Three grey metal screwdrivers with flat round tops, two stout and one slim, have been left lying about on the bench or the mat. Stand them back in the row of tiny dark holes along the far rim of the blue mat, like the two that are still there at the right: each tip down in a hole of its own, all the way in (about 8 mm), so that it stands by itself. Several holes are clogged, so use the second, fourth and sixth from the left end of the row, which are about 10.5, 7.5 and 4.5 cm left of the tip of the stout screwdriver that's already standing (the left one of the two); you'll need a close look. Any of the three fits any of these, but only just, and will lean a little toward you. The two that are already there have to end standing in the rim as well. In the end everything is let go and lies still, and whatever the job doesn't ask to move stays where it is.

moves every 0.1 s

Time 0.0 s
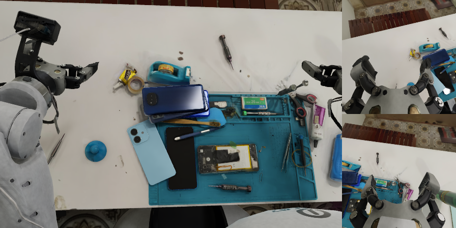C574 R608671332486558580598499518121e630666210 L463672325521560577597496476121e469661205

R494501494503496498490 L496506491498501501490
R489503488505493497490 L493513481495502503490
R485507481506491496478 L489518473493502504478
R483507479507490495483 L489519471492502504483
R485508481505491495490 L489517475493501503490
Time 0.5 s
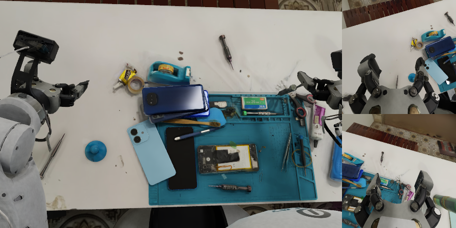C574 R602672325478549584595490531097e634664199 L460679314521568570596498474097e467659198

R485507481506491495482 L489516475494502503482
R484506480508491495483 L488518471493502504484e486489478
R485508481506492496490 L489516474493502504490e485489479
R484508481506492496482 L490516474493502504482
R483506480508491495483 L489518472493502504483
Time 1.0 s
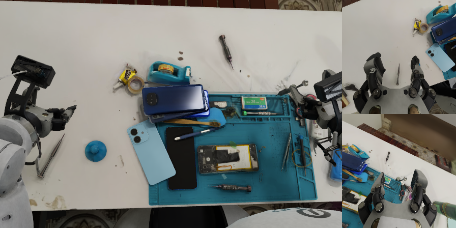C574 R595673317468538587588477542070e638658187 L455687301519577561595500470070e462654189

R484508481506492495490 L490517474494502503490
R485508481507492495482 L490517474493502503482e488487483
R483506480509492495484 L489518472492503503483e486485482
R485509481506493495490 L489517474493503503490
R484509481507493495484 L489517474493502503484
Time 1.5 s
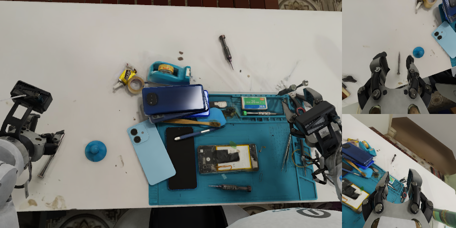C574 R587675308459527587579463548046e643652180 L450696288518585550594501465045e458649181

R484507480509493495485 L489518472493502503486
R485509481507493496491 L489517474493502503492
R486508483507494496500 L490516476494502502500e489486488
R488507485507495496500 L491514479495502502500e488485489
R488507486505496497500 L492513480495502502500
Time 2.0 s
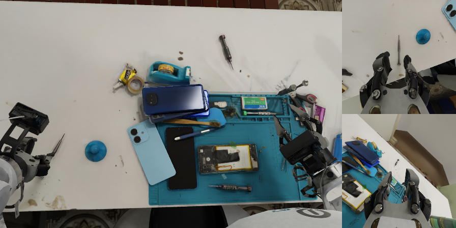C574 R580677300452517586571450549035e646648177 L446704276516590540592501462035e456644175

R491505489504497497500 L495510484495501502500
R493504491503497498500 L496508488496501501500
R494504493503498498500 L496506491
R495503494502498498500 L497506492498501501500
R495503494502498499500 L497504493e492492497
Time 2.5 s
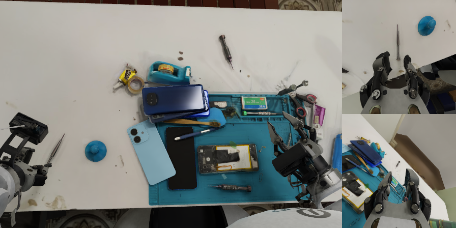C574 R577678297449513585567444549035e646647176 L444707271515592536592500460035e455642173

R496502495 L498504494498501501500e491491497
R496503495501499499500 L498505493
R496502495502498499500 L498505494
R497502496 L498504495499500500500
R499503497 L499502497
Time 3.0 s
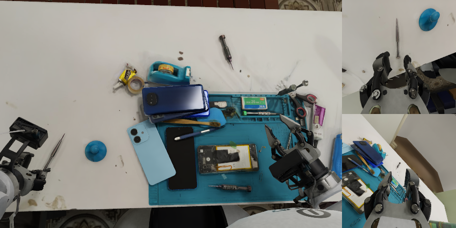C574 R576678295448511584566442548035e647647176 L443709268515593533591500459035e453640172

R500502498
R500502499
R499501499
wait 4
L500506497
L499513495
L500518494
L501517495
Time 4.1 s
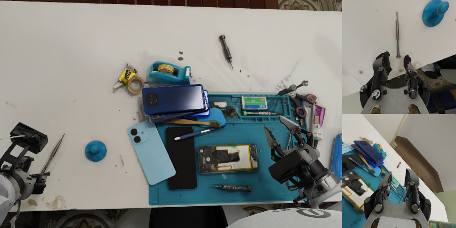C574 R576679295447511584566442549035e647647176 L442714266514593533591501460035e454640171

L501514496499499499500e497497499
L501510497e495496500
L500509498
L501508499
L501507500
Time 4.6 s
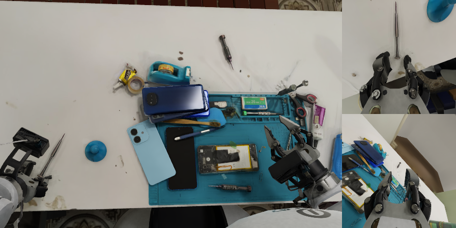C574 R576679295447511584566442549035e647646176 L442718265514594532592500460035e454640171

L501507500
L502505500
L502504501
L502505502e495497501
L502504501501500500466e495496500
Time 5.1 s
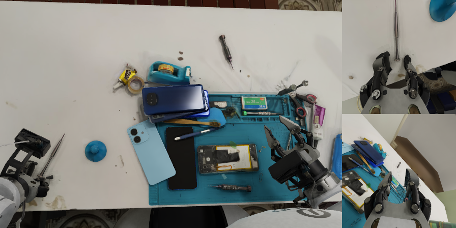C574 R576679295447511584566442549035e647646176 L442721265514593533592500461035e453640172

L501501500500500500466
L501500500500500500480
L500500501500500500486
L501500501500500500486
L501500501500500500486
hold
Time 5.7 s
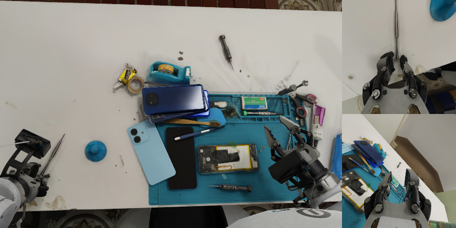C574 R576679295447511584566442549035e647646176 L442721265514593533592500461015e453639171

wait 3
L501495500
L502491501
L501485502
L501482503
L501484503
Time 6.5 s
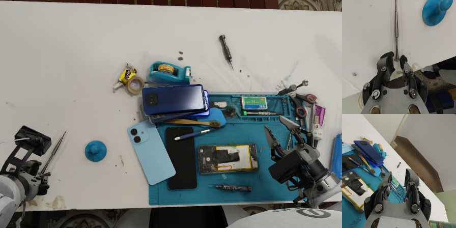C574 R576679295447511584566442549035e647646176 L444716266515593533592499461015e452638171

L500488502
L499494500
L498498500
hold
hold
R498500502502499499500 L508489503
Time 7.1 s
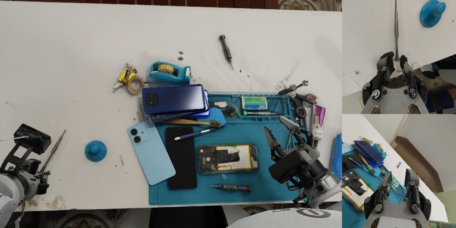C574 R576679295447511584565442549035e647647176 L445713266514594532592500461015e452637171

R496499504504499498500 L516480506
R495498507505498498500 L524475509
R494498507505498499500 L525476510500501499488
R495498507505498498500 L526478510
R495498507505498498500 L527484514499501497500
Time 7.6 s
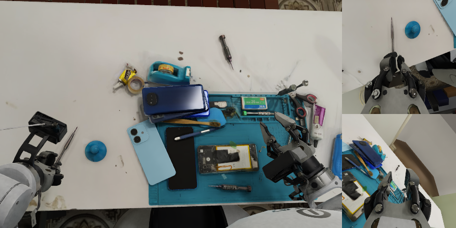C574 R573678297445507583562436546035e646649179 L454703269515594532592499461000e451638172

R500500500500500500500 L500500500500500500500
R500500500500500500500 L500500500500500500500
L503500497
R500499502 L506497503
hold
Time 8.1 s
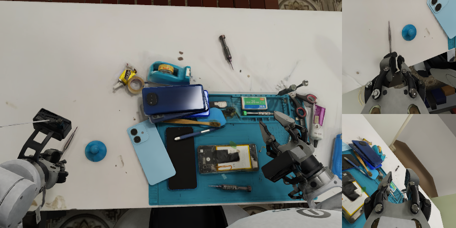C574 R573678297444506583561435545035e646649179 L457702271516594531592496461000e451639173

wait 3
L497508500500500500514
L492516500501501501513
L488524499501501501529
L488527498501501501521e499499500
L492521498500500500512e499499501
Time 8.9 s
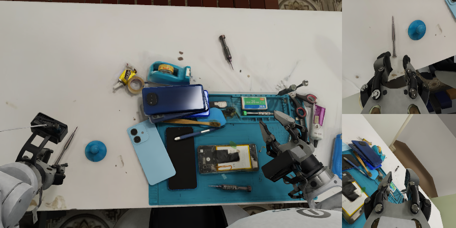C574 R573678297444506583561435545035e646650180 L453711271515593532592499460031e451639173

L494517497500500500505
L494515499
L495515498500501500500
L497510499
L499508500
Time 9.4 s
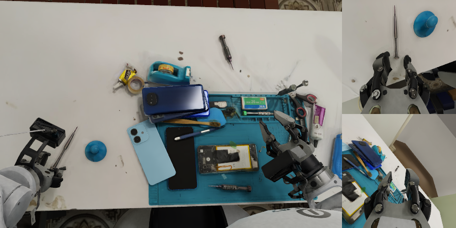C574 R573678297444506583561435545035e646650180 L450717270515593533591500459034e451640174

L499508501
L500508500
L500508499
L501505499
L501505500
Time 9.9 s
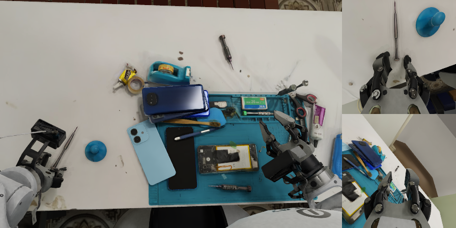C574 R573678297444506583561435545035e646650180 L450720270515593532591500459034e451640175

L500506500
L500504500500500500466
L501502499500500500466
L501501500500500500479
L501501500500500500486
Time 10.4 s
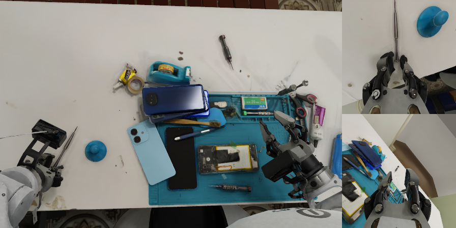C574 R573678297444506583561435545035e646650180 L450721270515593533591500459015e451641175

L501501500500500500486
L500501499500500500486
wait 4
R498500501501500500500 L501494500
R497499503502499499500 L502487500
R495499504504498498500 L503477503
R494499505505498498500 L503471505
R494499506504498498500 L507470507501500499490
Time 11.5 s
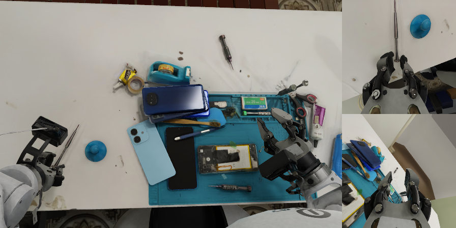C574 R571678299443502582558431543035e646651182 L453713270516593532591498459015e451640174

R494498506504498499500 L511472508500500498490
R493498506505498499500 L518476511499500497490
R493499505505499498500 L524477514499500496490
R494499505505499498500 L530481515498501495490
R494499505504498499500 L532484515498501494490e483498521
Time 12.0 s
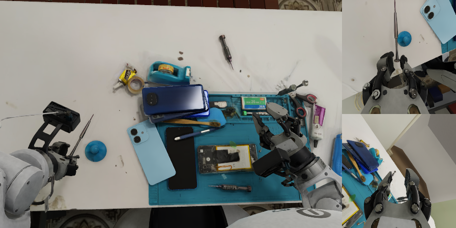C574 R568677302440497580555426539035e644654186 L464703275523593528591489461015e448641179

R496499504503499499500 L525488513499501495490e480492518
R496499504503499499500 L523489511498501496490
R495499504503499499500 L529488512497501495490
R496499503503499499500 L526488512498501496490e484494523
R495499503503499499500 L526488513498501496490e480490525
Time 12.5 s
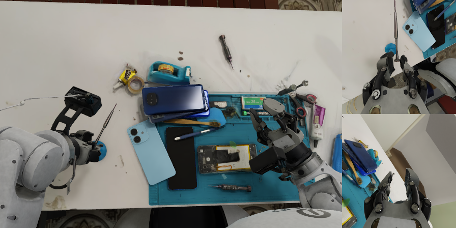C574 R567677304439494579553423536035e644656188 L478698281532592523590478462015e441640189

R495499504504499499500 L528488512497501496490
R495499504503499499500 L525489510498501496490
R495499504503499499500 L526488511498501496490e490496526
R495499504504499499500 L530487512497500496490e489495532
R496499503503499499500 L523489512498501498490
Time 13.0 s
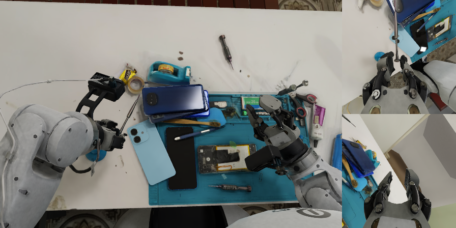C574 R565676306437490577551420532035e642658191 L492693286539590518588470463015e437639202

R495499503503499499500 L525488511498501497490
R494499504504499499500 L530487512497501497490e499501532
R495499504503499499500 L527488511498501497490e495495531
R496499504503499499500 L523488512498501499490
R495499504504499499500 L528486512496501498490
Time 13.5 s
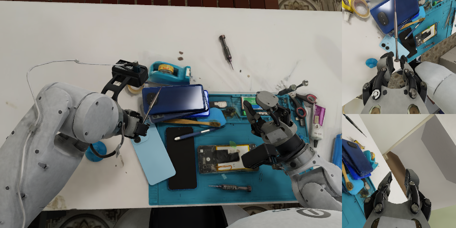C574 R563676307436487576549418528035e641659194 L503689290543590513586464465015e437640215

R495499503503499499500 L526487511498501498490e504499530
R495499503503499500500 L526487511498500498490e502494531
R495499504504499499500 L527486512496501500490
R495500504503499499500 L525487510497501499490
R495498503503499499500 L526486511498501499490
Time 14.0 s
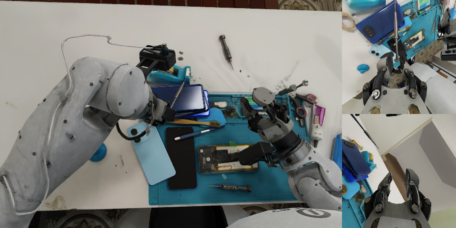C574 R561676309434483573548415524035e640661197 L518682295546589506585459467015e443642232

R494498503504499499500 L528486511496500500490e510491536
R495499503503500500500 L526486510e505486534
R495500504503500499500 L523487512498501502490
R494499504504499499500 L527486511495501502490
R495498504503499499500 L526486510497500501490
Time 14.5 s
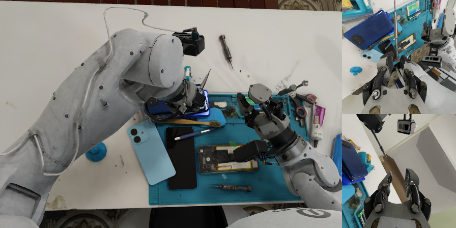C574 R559675311433480572546413519035e638662200 L532676300545589499585457470015e450638247

R496499503503499499500 L521487509498500501490e511484528
R496499502503499500500 L519489507497500502490e509482527
R496500502502500500500 L516490509498500503490
R496500502502500499500 L514491506
R497500501 L511493505499500501490
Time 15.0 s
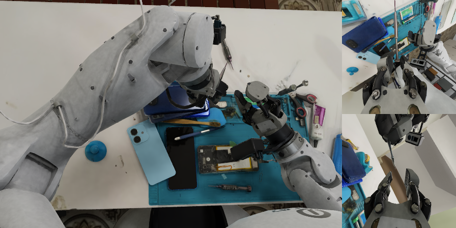C574 R558675312433478570545412515035e637663202 L541672303543590495586458472015e455633258

R498499501 L509494504498500501490e502482515
R497499501501499500500 L507494503e499480515
R497499501 L503496505500500502490
R498500501 L503496504
R498500500501500500500 L505495503499500501490
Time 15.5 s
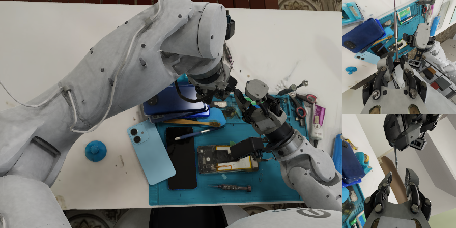C574 R557675313432477570545412515035e637663203 L544670304541591492587458473015e456627263

R498499500 L506495502e501483511
R497499500 L504497502e497481510
R498499500 L498499504
L498499502
L499498501
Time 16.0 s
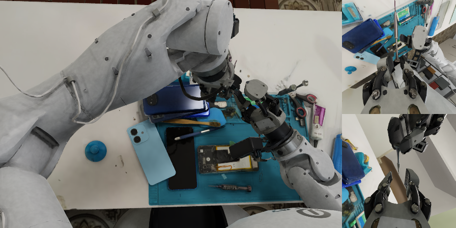C574 R557675313432477570545412514035e636664203 L546669305541591492587458473015e456623266

L499498501
L499499501
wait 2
R496499503
R492498507
R490497510
R491497509
R493498508
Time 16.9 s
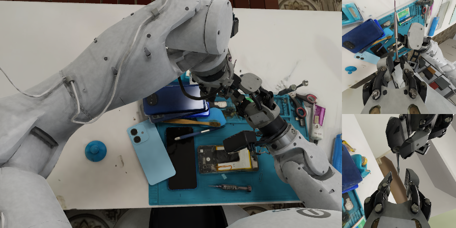C574 R553673316432476569545412514035e634665206 L546669305541591492587458473015e456623266

R494499506
R496500505
R496500504
R496500505
R495499505
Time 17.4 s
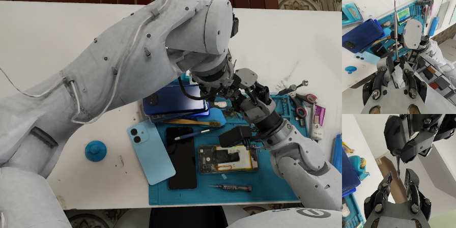C574 R551673319432476569545412514035e632666208 L546669305541591492587458473015e456623266

R497499504
R499500501500499500466
R500501500500499500466
R500502500500500500479
R501501500500500500494
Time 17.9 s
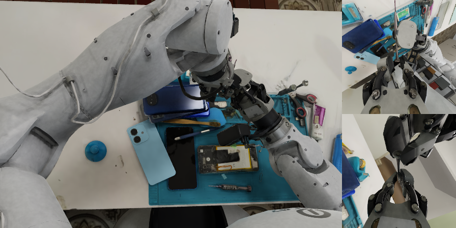C574 R549672320432476569545412514008e631666210 L546669305541591492587458473015e456623266

R501501500500500500494
R501501500500500500494
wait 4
L500500500500500501516
L500500500500500501516
L500499500500500500513
hold
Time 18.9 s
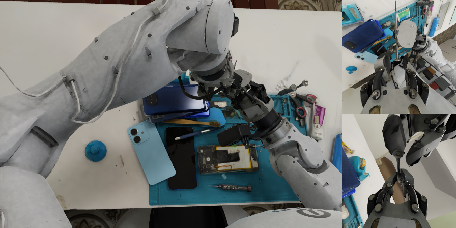C574 R550673319431476569545412514007e631666209 L546669305540591492587459473030e456622266

hold
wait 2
R501500499 L497492501
R503501497 L493485502
R508504492497501503494 L494486504502501499500
R513508488494503505494 L496492504504503498500e489483501
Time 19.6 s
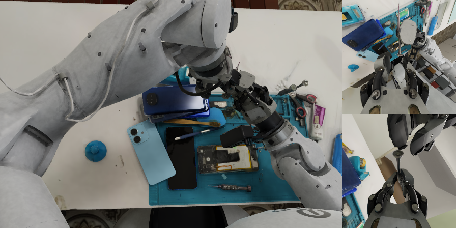C574 R552673318433476571548414516007e632665207 L544665305542590492586458472030e454621266

R517512485490504508494 L501504502507506497500e489487499
R521514485487505511494 L502515503510507498500
R521515487486505512494 L506520499509508497500
R520515488487505512494 L506521499508507496500
R520514491487505512494 L506521499509507497500
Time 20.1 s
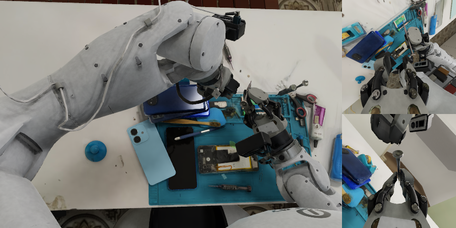C574 R563679313445481581566430529007e633663196 L547671307547588502579459454030e451621264

R519513493487505512494 L506521498509507497500e496506494
R519512495488506512494 L507520498509507497500
R518512496488506512494 L505521499509507498500
R518512498488506513494 L506520498509507498500
R518511500488507513494 L506520498509507498500
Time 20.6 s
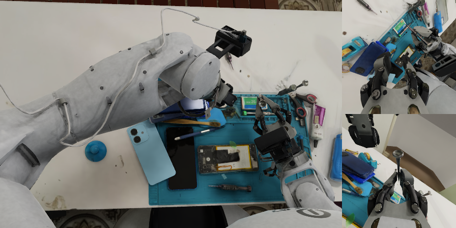C574 R572685312456488589581452534007e632661189 L550680307551585510571465439030e450624261

R518511502488507512494 L507520498509507498500
R517510503488507512494 L507521499510507498500
R517510505489507512494 L506521499510507498500
R516510506489507513494 L506521498509507498500
R517510507489508513494 L505521498509506499500
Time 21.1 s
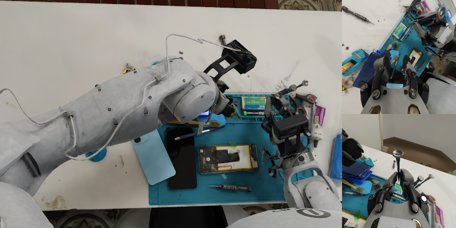C574 R582691315471502596594482529007e628661185 L554690308557580520560477423030e450628258

R517509508489508512494 L506521498510506499500
R515510511490508511494 L507521498510506499500e503512493
R513508513492507510494 L506520498509506499500e504512493
R507504509496504506494 L505513497505504499500
R502504509499502502494 L503510498504503500500
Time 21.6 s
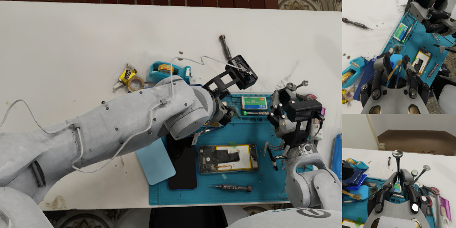C574 R588695320481512597598501519007e623662186 L557698308560576527553489416030e451632256

R499506510 L504509500505503500500
R499505511 L503510499504502500500
R498504509 L503508498503502500500
R498504507 L502507498503502500500
R497502505 L502505499
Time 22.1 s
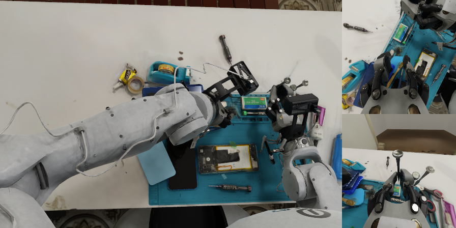C574 R588698324481513597598501519007e622664190 L558702308561574530550495413030e452633255

R498504503 L502506499502502500500
R498505501 L503506500503502500500
R498506500 L503508499503502500500
R498503501 L502505498
R498501501 L500503498
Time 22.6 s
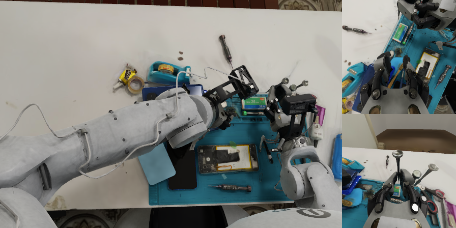C574 R588700324481513597598501519007e621664191 L559704308561572532548498412030e452634255

R498500500
R498500500
R498500500
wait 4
R498503499
R498506498
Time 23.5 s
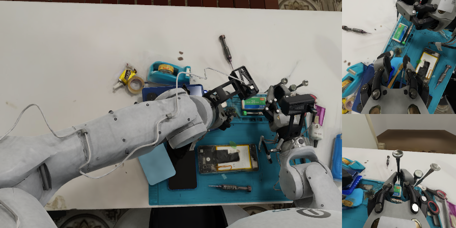C574 R588700324481512597598501519007e621664191 L559704308561572532547498412030e452634255

R499504498
R499504499
R499506499
R499506499
R500504500
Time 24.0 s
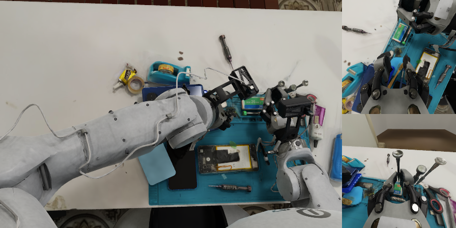C574 R587703323481513597598501519007e620665191 L559704308561572532547498412030e452634255

R500503500
R500502500
R500502500
hold
R500501501
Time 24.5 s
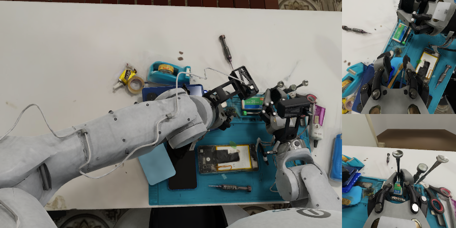C574 R587704323481513597598501519007e620665192 L559704308561572532547498412030e452634255

R500501501
hold
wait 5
R500501500
R500501501
R501502501
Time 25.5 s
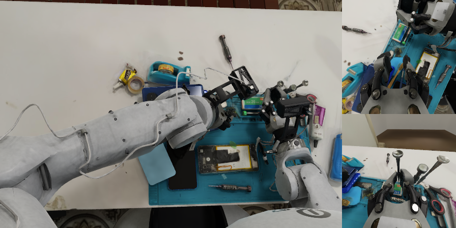C574 R587704324481512597598501519007e620665192 L559704308561572532547498412030e452634255

hold
hold
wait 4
R501499500
R501497499
R501496499
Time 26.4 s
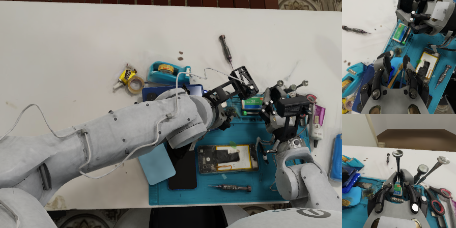C574 R587704324481513597598501519007e620665192 L559704308561572532547498412030e452634255

R501496498
R501498499
R501500499
R501501499
R501502500
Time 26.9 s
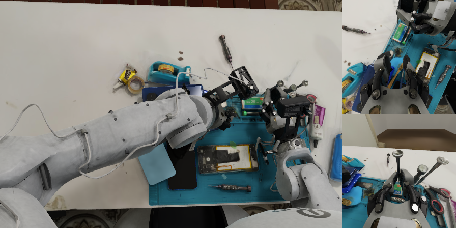C574 R587704324481513597598501519007e620665192 L559704308561572532547498412030e452634255

hold
R501500500
hold
R501500500
R501500501
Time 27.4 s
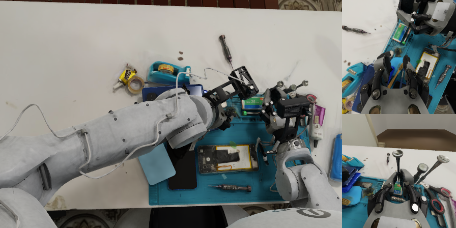C574 R587704324481513597598501519007e620665192 L559704308561572532547498412030e452634255

R500500501
hold
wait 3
R500501500
R501501500
R501501501
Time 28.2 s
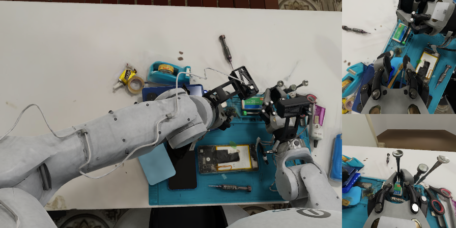C574 R587704324481512597598501519007e620665192 L559704308561572532547498412030e452634255

R500502501
R500502500
hold
hold
hold
R500501500
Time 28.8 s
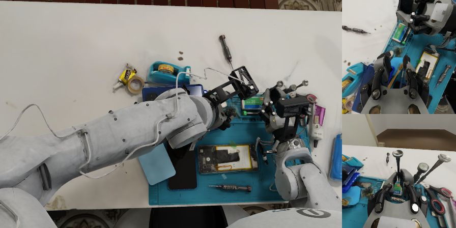C574 R587705324481513597598501519007e620665193 L559704308561572532547498412030e452634255

R500502500
R500504501
R500504501
R500502500
hold
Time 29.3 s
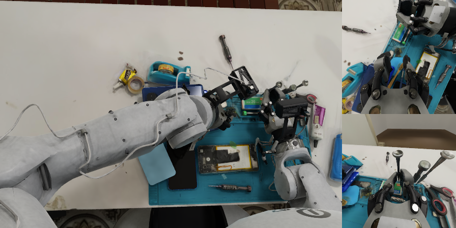C574 R587707324481513597598501519007e620665193 L559704308561572532547498412030e452634255

hold
hold
R500500500499500501514
R500500500499500501510
R500500500500500500507
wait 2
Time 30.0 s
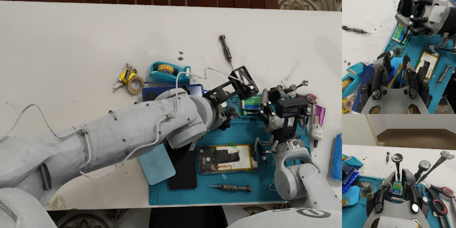C574 R587706324481513597598502519016e620665193 L559704308561572532547498412030e452634255

hold
R501499493 L497497498500499497500
R503498485 L493494496499498495500
R503498476 L488491494497497492500
R504497472 L486487493497496490500
R494495478496500499500 L484487493497496490500
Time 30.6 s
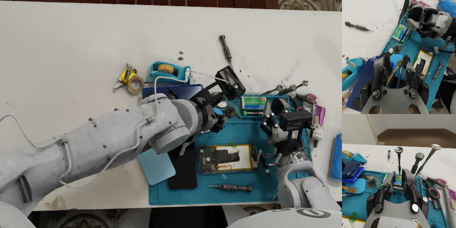C574 R588705315481514597598502519016e621662186 L554700305569565533551489414030e445633249

R486493486493499498500 L485487492496496490500
R473488497491498498513 L486488493497496491500
R467487505489499498513 L487490494497497491500
R471485508492499499508 L491492495497498493500
R472485514492499499508 L490492496498498494500
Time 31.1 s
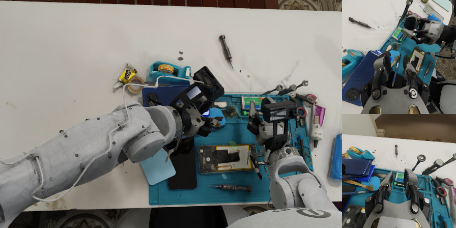C574 R576702314481533592598500520030e617662185 L548695302576556533553477418030e437630241

R471489518489499498507 L490489494497498492500
R474487518492498499500 L490492495497498493500
R480490523492498498500 L490492496498498493500
R482496529489499497500 L489489494497498492500
R485494527492499499500 L490492496497498494500
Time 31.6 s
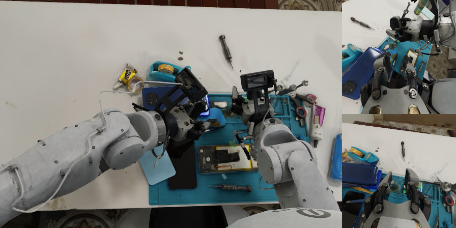C574 R565700324481552583598500522035e609667199 L543691299582547533551466421030e433627236

R491497529493499499500 L491493496498499494500
R496504533490499498500 L491491495497499493500
R497502537491499498500 L489493496497498494500
R498501538492499498500 L490492497497499494500e494498488
R499504538491499498500 L490491495497499493500
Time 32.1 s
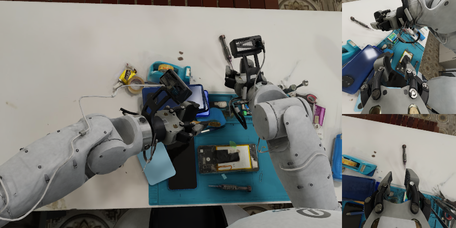C574 R563704339482567572597500524035e603668220 L538687296587538533548456424030e430625231

R500504539490499498500 L489492496497498493500
R500501525495499499500 L493496498498499496500
R500500524495499499500 L494496499498499497500
R499506525492499498500 L493493498498499495500
R500501529494499498500 L492494497498500495500
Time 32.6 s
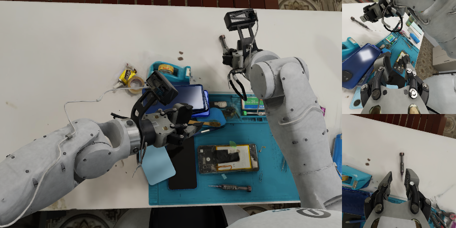C574 R562707352483577562596500526035e599663239 L534684294589531532544449426030e428623228

R500500523495499499500 L494496498498500497500
R501501518496500499500 L495496500499499498500
R500501515497500499500 L497496499499499497500
R499500512497499500500 L498496499
R499500509e504492516 L498497500499500498500
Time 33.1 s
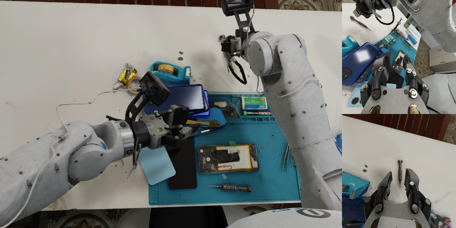C574 R562708360484581556596500527035e597658250 L532682293590528532542445428030e427622227

R500500509498500500500 L498497500
R502501508 L497498500
R501499508498500499500 L498498500500500498500
R500500508 L499497500
R499498507
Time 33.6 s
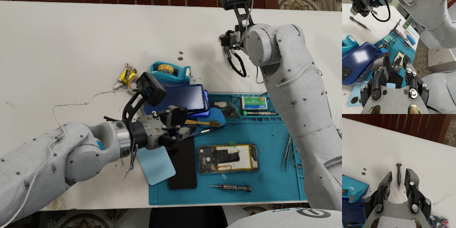C574 R562709363485583554596500527035e598655255 L531682292591526532541444428030e426621226

R499498503
R499499501
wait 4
R499505505499499500500
R498511509
R498514511
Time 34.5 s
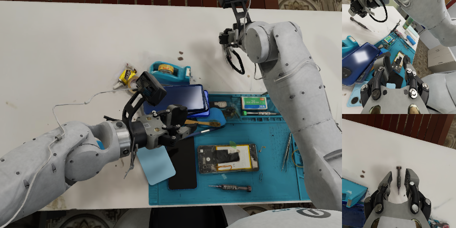C574 R561712366484583553596500528035e597652258 L531681293591526532541444428030e426621226

R497514510499500499500
R497512508
R498507506
R500507504499500500500
R500507503
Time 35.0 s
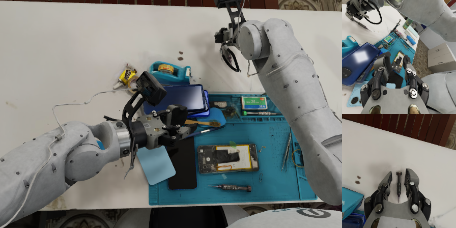C574 R560717369485584552596500528035e595647263 L531681293591526532541444428030e426621226

R500506502
R499506502
R499504501
R500503500
R500504501
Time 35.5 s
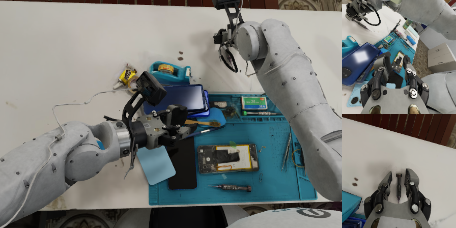C574 R560720369485584552596500528035e595645265 L531681293591526532541444428030e426621226

R500504500500500500466
R500501500500500500466
R500501499499500500479e504499502
R500501499499500500486
R503501501500500499486
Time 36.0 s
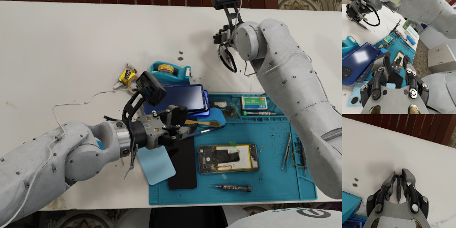C574 R559720369484584552596501528016e595645266 L531681293591526532541444428030e426621226

R502501500500501500486
hold
hold
hold
hold
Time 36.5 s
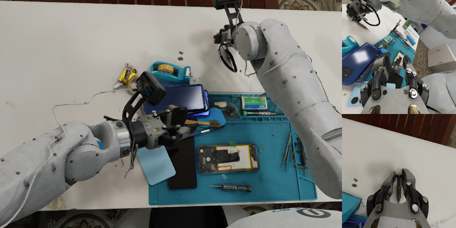C574 R560720369485584552596500528016e595645266 L531681293591526532541444428030e426621226

R501491495 L504500501499499499500
R501482490 L509500502498499498500
R501473488502499501490 L515501504498500497500
R501469485502498502490 L517502505498500496500
R501479490 L511502504
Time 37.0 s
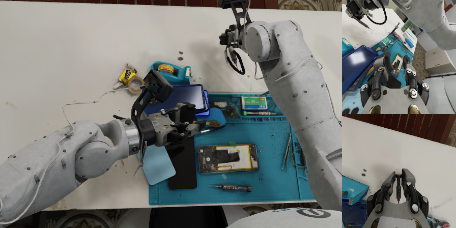C574 R561710364483584552596502529016e600653257 L537681294592522532539440430030e429625229

R501482490503497506490 L512502503498501498500
R501479485504495510490 L515502504498501497500
R506478483506494513490 L519501504498501496500
R504479481507493514490 L519502505497500496500
R506480478507493514490 L520502505498500496500
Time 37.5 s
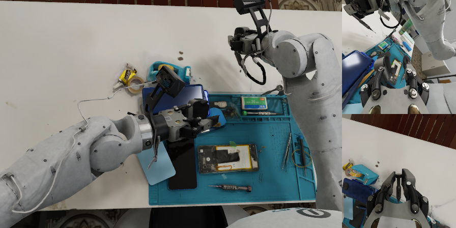C574 R561699355460574555589518541016e607661246 L545681297594517531534435432030e434631232

R505480476507493515490 L520503504498501496500
R507479475507493514490 L519503504497501496500
R507480473507493514490 L519502505497501496500
R506479472508493514490 L518502504498501497500e515515503
R506481470507493513490 L518503504498501497500e515515503
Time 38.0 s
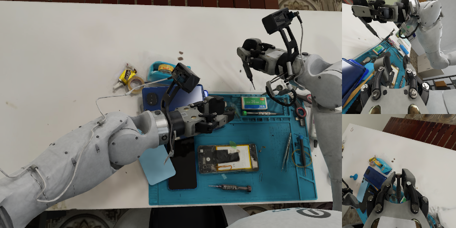C574 R562688341434552555575534557016e615667231 L554682300595511529528430434030e440637236

R505488480504496508490 L512502503498500497500
R506488480504497507490 L511502503498500498500
R503482474507494510490 L513502504498500498500
R505487477505495508490 L513501503499501498500
R505489478504496506490 L511501502499501498500
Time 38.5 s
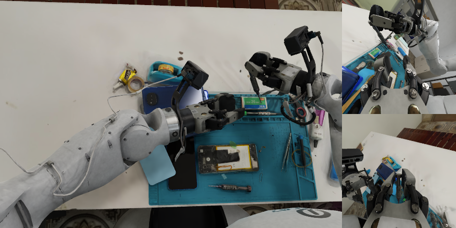C574 R564681330423537551563540567016e620668220 L560682302595507529525427436030e445641238

R503486478504496507490 L510502502499500498500
R504489480504497506490 L510502501499501498500
R503491484503498505490 L508502501
R502493488502498504490 L506502501499500499500
R502494490502498503490 L505501500
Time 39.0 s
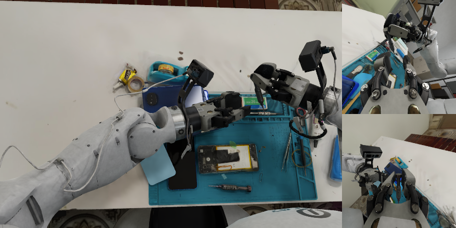C574 R565676321417527548555542572016e622668212 L563682303596505529522425437030e449643239

R502495492 L504501500
R502496493502499502490 L504502500
R501495494502499502490e510498495 L504502500499501500500
R502496495501499502490e511498495 L503502500
R500496493 L503502500
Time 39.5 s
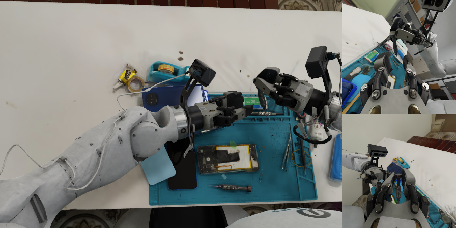C574 R566674318415523547552542574016e626667210 L565682303596504529522425438030e450644240

R500496494501499501490 L504502500
R500497497 L503501499
R501498499 L502501499
L501502499
L501502499
L501502499
L501501499
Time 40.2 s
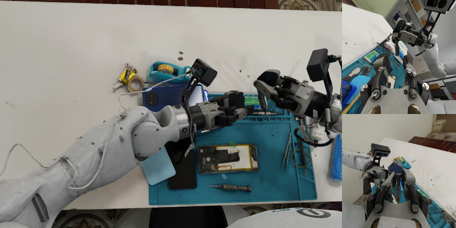C574 R566674316414522547551542575016e626667209 L565682303596504528522425438030e451644240

hold
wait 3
L506500501499500499500
L512500503
L514501504
L512501504
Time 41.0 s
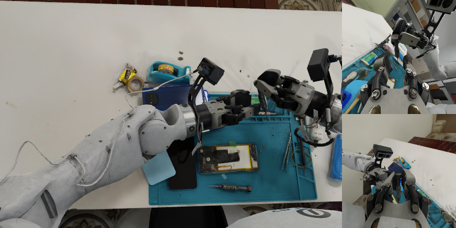C574 R566673316414522547551542575016e626667209 L570682304596504528521424439030e454646242

L510501503
L508500502
L506500502
L506501502
L506501502
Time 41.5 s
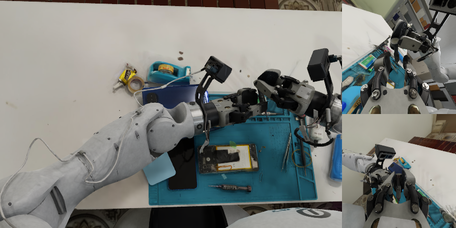C574 R566673316414522547551542575016e626667209 L574682306596504528521424439030e457647243

L506501502
L505501502
L502501501500500500470
L500501500500500500470
L499501500500500500483
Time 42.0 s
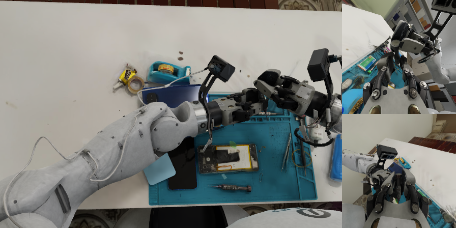C574 R566673316414522547551542575016e626667209 L575683306596504528521424439013e458647244

L500500500500500500488
L500500500500500500488
L500500500500500500488
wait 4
R500501501500500500514
R500501501500500500514
R500500500500500500511
hold
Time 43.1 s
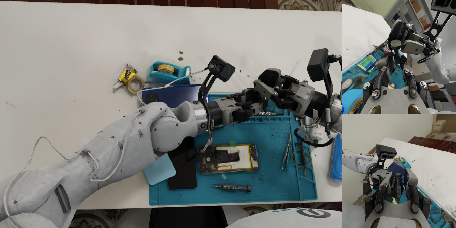C574 R566674316414522547551542575028e626667208 L575683306596504528521424439013e458647244

hold
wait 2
R506495499 L500501498
R512489497 L500503496
R517494491501501497500 L500505499504497502490
R518503484500501495500 L501506502508495504490
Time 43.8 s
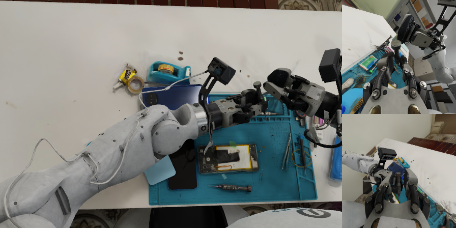C574 R571671314415523547553540575028e629666206 L575684306595505531525427436013e458648243

R517513479499501492500 L502506505511494506490
R516518478500501490500e514491475 L502507507513493508490
R515521478500501490500e514490475 L503506507513493508490
R516522478499501489500 L503506507513493508490
R516522480499501489500 L503506507513493509490
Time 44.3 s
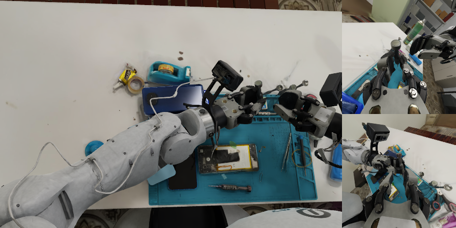C574 R579679305421536549560531574028e635663196 L576688310590510543542447426013e459649242

R516521483499500489500 L504506507513493509490
R516522486499500489500 L504505507513494509490
R516521488500500489500e513490488 L504506507512494510490
R516521490499500490500e516490491 L503506508512494511490e508505497
R516522491498500489500 L504505507512494511490e509505498
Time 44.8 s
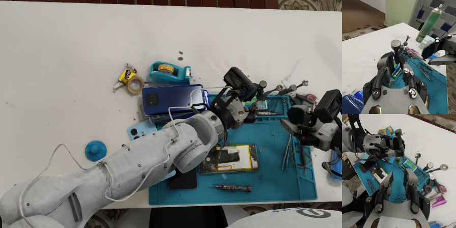C574 R589690299431553550566517574028e640658190 L577692315580517558560479423013e463651242

R515522495499500489500 L502505508511494511490
R515521497499500490500 L503506507511495512490
R515522500498499490500e513495504 L505506509511495512490
R514521502498499490500e515495507 L506507509509496511490
R509512502499499493500 L504505505505498507490
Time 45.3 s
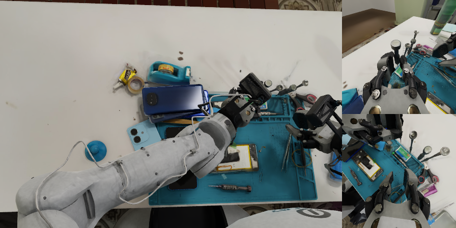C574 R596700299442565548567506574028e644657191 L579695319570521568568506427013e468652244

R506509503500499495500 L505505506502499502490
R507511504500500494500 L507506508
R506510504499500495500 L508506508
R504508504499499496500e507499507 L506504507
R504506503500499497500e508498506 L504503506
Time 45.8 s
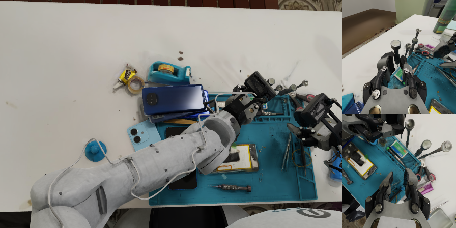C574 R600705301447570548567500574028e646657194 L582698322570521568569507428013e473652246

R504506502500500498500 L502502504
R504506503499500498500 L500502503
R503506503499500497500 L500503502
R503505503500499497500 L500503501
R502504502 L500502500
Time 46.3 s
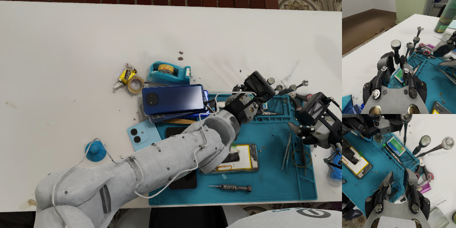C574 R601707303450573547567498574028e647657195 L582700323570521569569507428013e474653246

R501502501
hold
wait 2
L499504499
L499508498
L499506498
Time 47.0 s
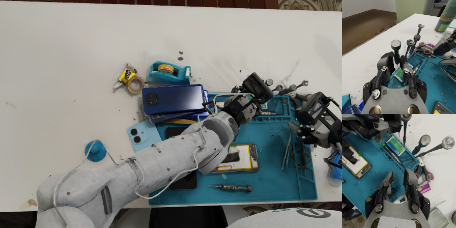C574 R602708303450573547566497575028e647657196 L582702323570521569569507428013e475653246

L499506498
L499506499
L499507499
L500506499
L501506499
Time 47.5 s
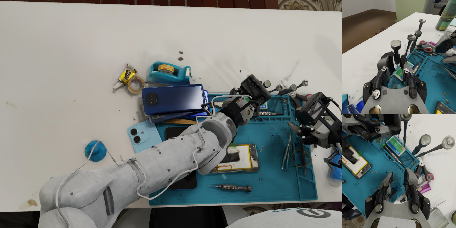C574 R602708303450573547566497575028e647657196 L581704323570521569569507428013e476654245

L501504499
L500503499
L500502499
L500502499
L501502499
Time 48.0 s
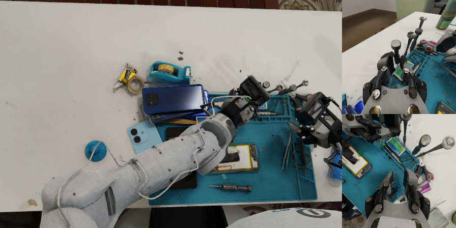C574 R602708303450573547566497575028e647657196 L582705323570521569569507428013e476654245

L500502499
L500502499
L501501500
hold
hold
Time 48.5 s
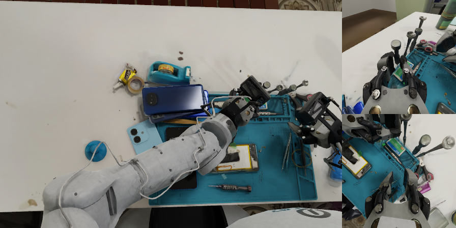C574 R602708303450573547566497575028e647657196 L582706323570521569569507428013e477654245

hold
hold
L499502500
hold
L500502500
L500502500
L499502499
L499502499
L499502499
L499502499
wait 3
L499499500
L499497500
L500496500
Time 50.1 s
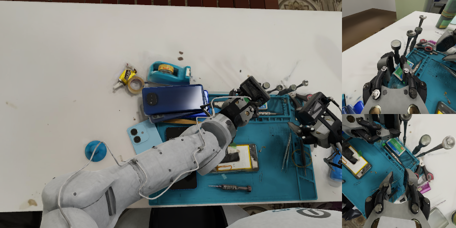C574 R602708303450573547566497575028e647657196 L582706322570521569569507428013e476654245

L501494500
L501495500
L501496501
L502497501
L502498501
L502498501
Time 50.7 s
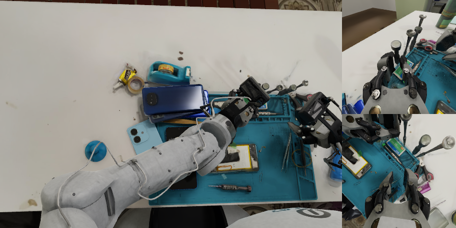C574 R602708303450573547566497575028e647657196 L581706322569522569569507428013e476654245

L502498501
L502497501
L502497501
L502497502
L502497502
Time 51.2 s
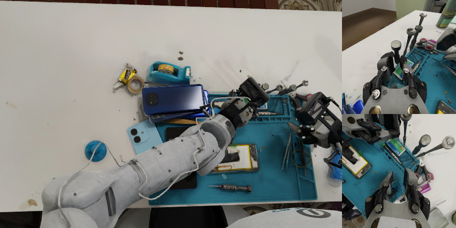C574 R602708303450573547566497575028e647657196 L581707322570522569569507428013e477654245

L502497502
L502497501
L502497501
L501497501
L501498501
L501498501
L501498501
L501498501
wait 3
L501501501
L501504502
L500505501
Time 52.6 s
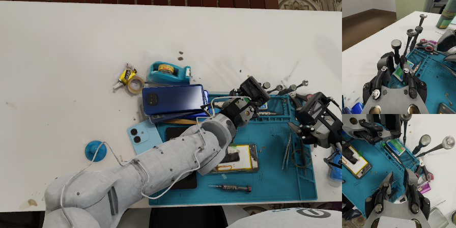C574 R602708303450573547566497575028e647657196 L582707323570521569569507428013e477654245

L499506500
L499505499
L498504499
L498503499
L498504499
L498504499
L498503499
L498503499
L498503499
L499503499
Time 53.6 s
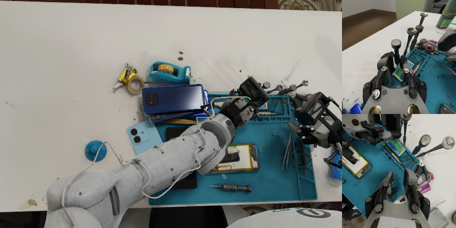C574 R602708303450573547566497575028e647657196 L582707323570521569569507428013e478654245

L499502499
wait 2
L499501500500500501514
L500501500500500501510
L500500500500500501507
hold
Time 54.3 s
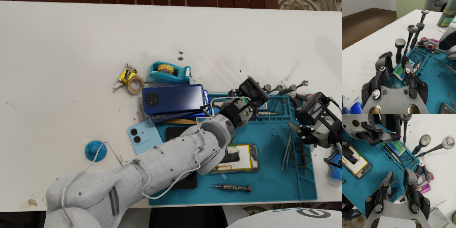C574 R602708303450573547566497575028e647657196 L582708323569522569569507428022e478654245

hold
hold
L495499495
L489497490
L484497483
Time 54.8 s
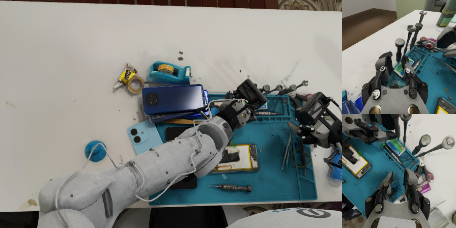C574 R602708303450573547566497575028e647657196 L579707320569521569569508428022e474654244

L482496478499500502500
L485498474498501507500
L488498473497501510500
L493498472495502513500
L495498473494503516500
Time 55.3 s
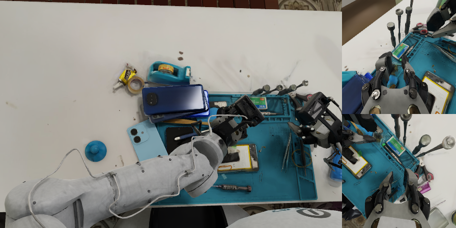C574 R602708303450573547566497575028e647657196 L572708307564539566566516427022e463651242

L497496474495504517500
L497497474495504517500e494492509
L497498475495505516500e498493509
L497498475494505516500
L497498477494506516500
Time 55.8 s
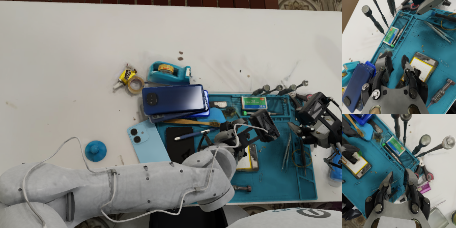C574 R602708303450573547566497575028e647657196 L569708294552565556554526420022e461646248

L499497477494507515500
L499497478494508516500
L499497478494508516500
L499497479494507515500
L498498479493507515500
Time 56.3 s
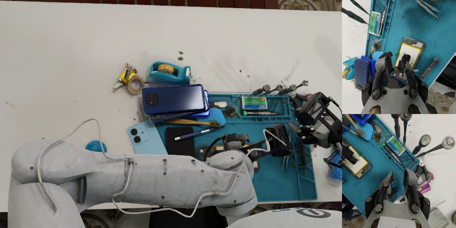C574 R602708303450573547566497575028e647657196 L566709283535585540535528411022e467642257

L498499480493508515505
L498498481493508515505e521496512
L498499481493508515500
L498499482492508515500
L498499483492507515500
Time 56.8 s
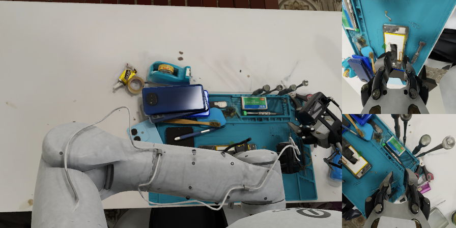C574 R602708303450573547566497575028e647657196 L564709272516596523516521404026e477640263

L498499484492507514500e529484518
L498499483492507514500e530480519
L496498488494507514500
L499499492495505509500
L499500495496504507500
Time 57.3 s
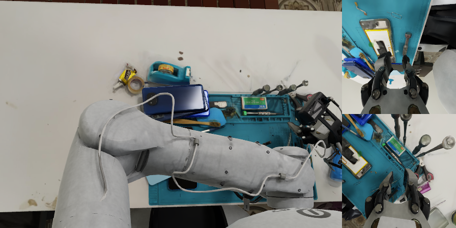C574 R602708303450573547566497575028e647657196 L563709264495600508502508400026e490633270

L497500493496503507500e518481511
L498499494497503507500e518482510
L499499497498503506500
L499500497498503504500
L499500495497502504500e513486505
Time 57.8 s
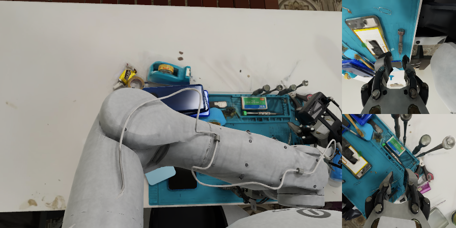C574 R602708303450573547566497575028e647657196 L562709260484599501497500400026e497627274

L498500494496502506500e517483506
L499499498498503505500
L500500499499502502500
Le504495502
Le503495502
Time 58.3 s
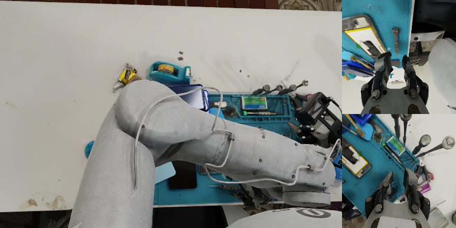C574 R602708303450573547566497575028e647657196 L561709258479598498494496400026e502622275

hold
hold
hold
L501506499
L501513499
L500517498e510495500
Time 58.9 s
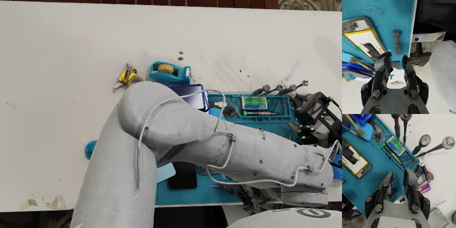C574 R602708303450573547566497575028e647657196 L562712258480598497494496400026e503623275

L500515498e512491501
L499512503
L499509502
L500507499
L501507499e509492501
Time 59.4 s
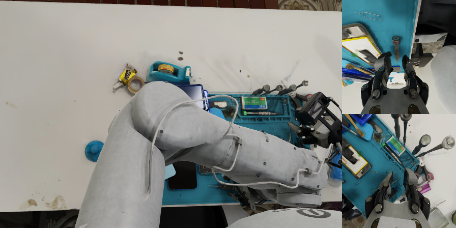C574 R602708303450573547566497575028e647657196 L562717258480598497495496400026e506621275

L500508499e510491501
L499505504
L499505501
L500505499
L499504499500500500474
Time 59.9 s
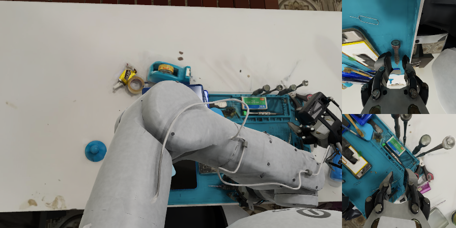C574 R602708303450573547566497575028e647657196 L562720258479598498494497400021e509620275

L500501500500500500474
L500500500500500500486
L500500500500500500489
L500500500500500500489
L500500499500500500489
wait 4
R499500500 L500490501
L500481502
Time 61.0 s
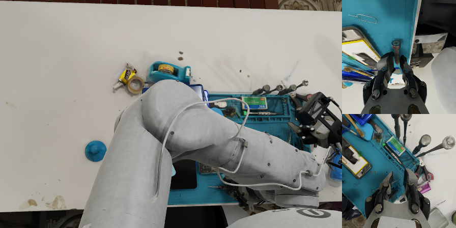C574 R601708303450573547566498575028e647657196 L562718258479598498494497400013e508618275

R498500499500501500500 L502477508502499496490
R497500499 L502478512505498493490
R495501498500501501500 L502484515508496488490e481480511
R496502497 L503491516509495485490e477483510
R496501497500501501500 L500494519509495485490
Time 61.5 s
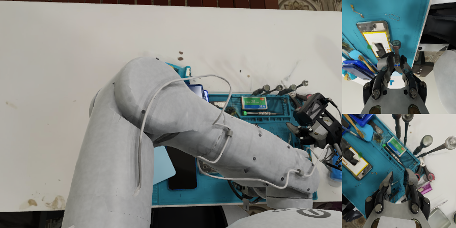C574 R601708303450572548568498574028e646657195 L564710264498600509501509400013e499611280

R496501498501502501500 L500494517509495485490
R495501498 L500494517509494485490
R495501497 L500495516508494485490
R496501498 L500495517507494485490
R496501498500501501500 L500495516506494485490
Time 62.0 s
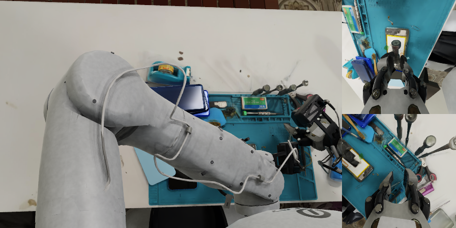C574 R599708302451571550569497572028e645657193 L565707274524593527517523404013e484611280

R495501498 L500495518506493485490
R495501498501501501500 L500495518507493484490e467515491
R496501498 L500495519506493484490e466519487
R496501497500501500500 L500496518505493484490
R496501498500502500500 L501494521505492484490
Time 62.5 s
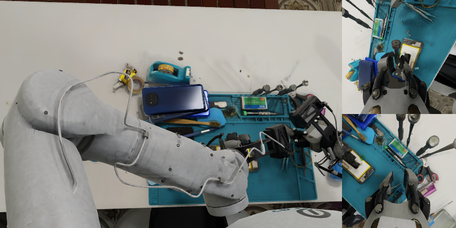C574 R598709302451571552571497571028e644657192 L566704285545578542535528411013e469618274

R495501498 L500495521505493484490
R495501497500501501500 L501494523505493483490
R496500498 L500495525505492483490e475525476
R496501498500501501500 L500494527505492484490e478526474
R496501498 L499496526504493484490
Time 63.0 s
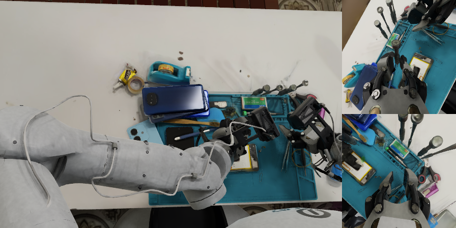C574 R596709301452570553572497569028e642658191 L568700297561556556553523419013e459628264

R495501497501501501500 L500494529505493483490
R496501498 L500495530505493483490
R496501497 L500495532505494483490
R496501498500501501500 L499495534504495483490
R496501498 L501496533504496486490
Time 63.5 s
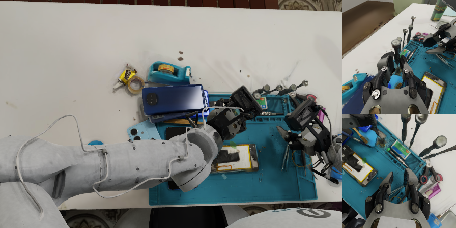C574 R595709300452569554573497568028e641658189 L569696312569529566566512426013e457637256

R496501498500501501500 L504497529504497489490e511517490
R497500499 L505498522503498492490e511514492
R497500498 L506503515501498496490
R497500499 L508505510
R497500499500501501500 L509504507
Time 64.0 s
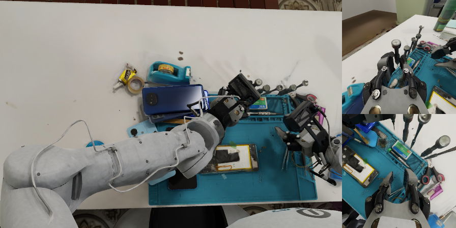C574 R594710300452569555574498568028e640658189 L572696320570521569568508428013e463643254

R498500499 L507503506
R498500499 L506503505
R499500499 L505502505
R498500499 L502504504
R498501499 L501505502
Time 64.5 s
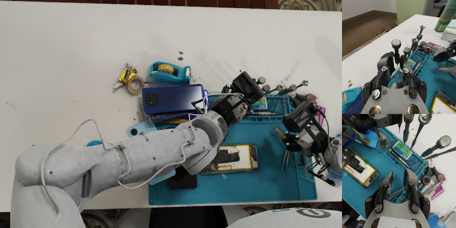C574 R593710300452568555574498567028e640658188 L575698322570520569569509428013e466644255

R499501499501501500500 L500506501
L500503501
hold
hold
hold
L499503499
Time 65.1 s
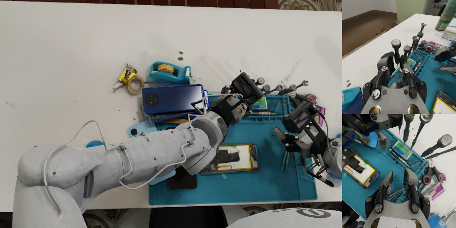C574 R593710299452568556574497567028e640658188 L575700322570520569569508428013e467644254

L497506498
L498506498
L499506499
L499506499
L499505499
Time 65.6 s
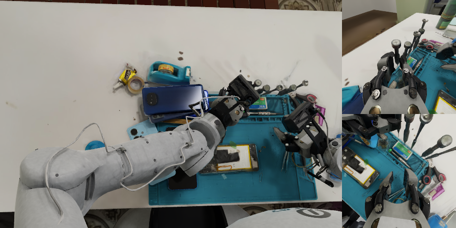C574 R593710299452568556575497567028e640658187 L574702322570520569569508428013e468645254

L499505499
L500505499
L500505499
L500503499
L501502499
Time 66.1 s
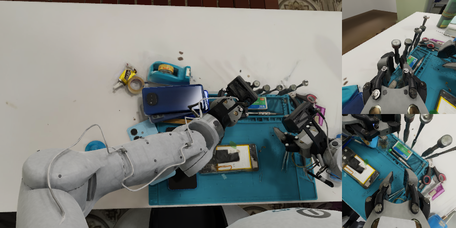C574 R593710299452568556575497567028e640658187 L574704322570520569569508428013e468646253

L501502499
L500502499
L500502499
L500502500
hold
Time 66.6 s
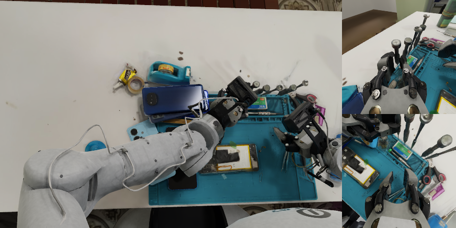C574 R593710299452568556575497567028e640658187 L574704322570520569569508428013e469646253

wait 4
L500501500
L501501500
L500502500
hold
hold
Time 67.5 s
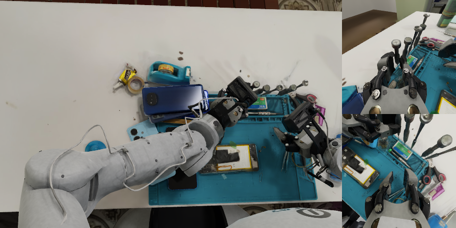C574 R593710299452568556575497567028e640658187 L574705322570520569569508428013e469646253

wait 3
L501502500
L501504501
L500504501
L500503500
hold
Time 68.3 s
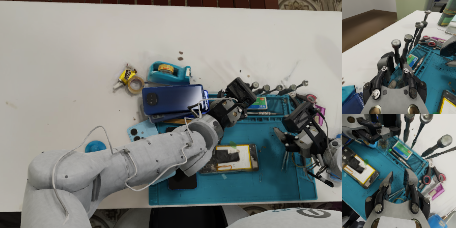C574 R593710299452568556575497567028e640658187 L574706322570520569569508428013e470647253

hold
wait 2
L500500500500500499514
L500500500500500499510
L500500500500500500507
hold
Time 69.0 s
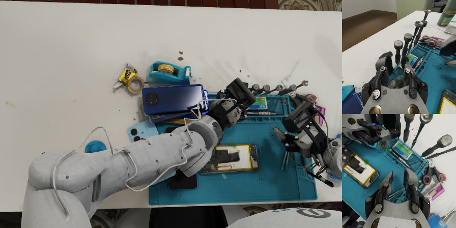C574 R593710299452568556575497567028e640657187 L574707322570520569569508428022e470647253

hold
hold
R503496498500500500506 L496498497
R506492496500500500506 L492496493
R511489493500500500514 L486496488
R514487491500500500512 L484495484
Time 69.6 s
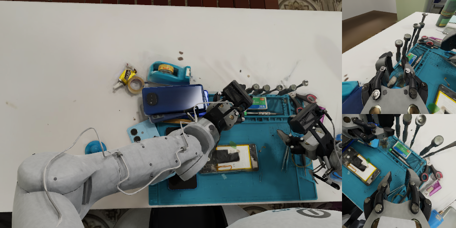C574 R595706298452567556575498567040e641656185 L571704319570519569569508428022e466646252

R516486491499500499517 L482491480499500500514
R516486491499500499512 L481487479499500500514
R510491495500500499507 L488492486500500500508
R508494496500500499507 L491492488500500500526
R507493496500500500506 L490489487500500500525
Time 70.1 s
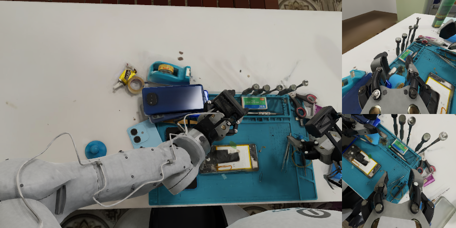C574 R601701295452568556575498566057e644652182 L564699311570519569569508428051e456643249

R508493496 L489489487500500500515
R506495496 L491491490
R505496497 L493494492
R504497497 L494495494
R504497498 L496496495
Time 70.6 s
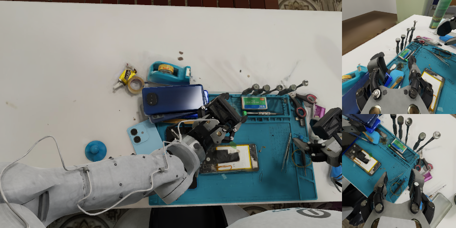C574 R603698293452568556575498566059e645651180 L560695307570519569569508428059e451640247

R503497498 L496496495
R503497498 L496496495
R503498498 L495497495
R504498499 L495497496
R503499499 L497499497
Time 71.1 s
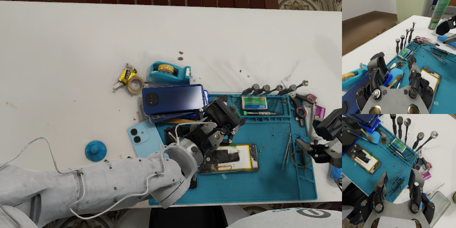C574 R604697292452568556575498566059e645650179 L559693305570519569569508428059e448639246

hold
hold
hold
hold
hold
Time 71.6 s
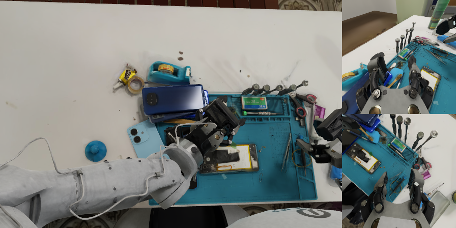C574 R604697292452568556575498566059e646650179 L559693304570519569569508428059e448639246

hold
hold
hold
hold
hold
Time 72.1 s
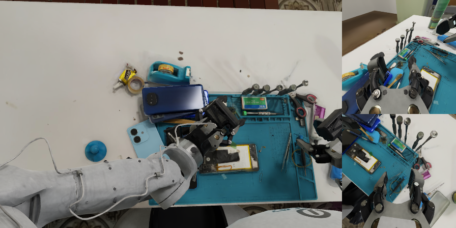C574 R604697292452568556575498566059e646650179 L559693304570519569569508428059e448639246

hold
hold
hold
hold
hold
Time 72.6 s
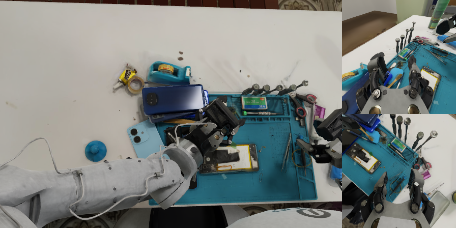C574 R604697292452568556575498566059e646650179 L559693304570519569569508428059e448639246

done
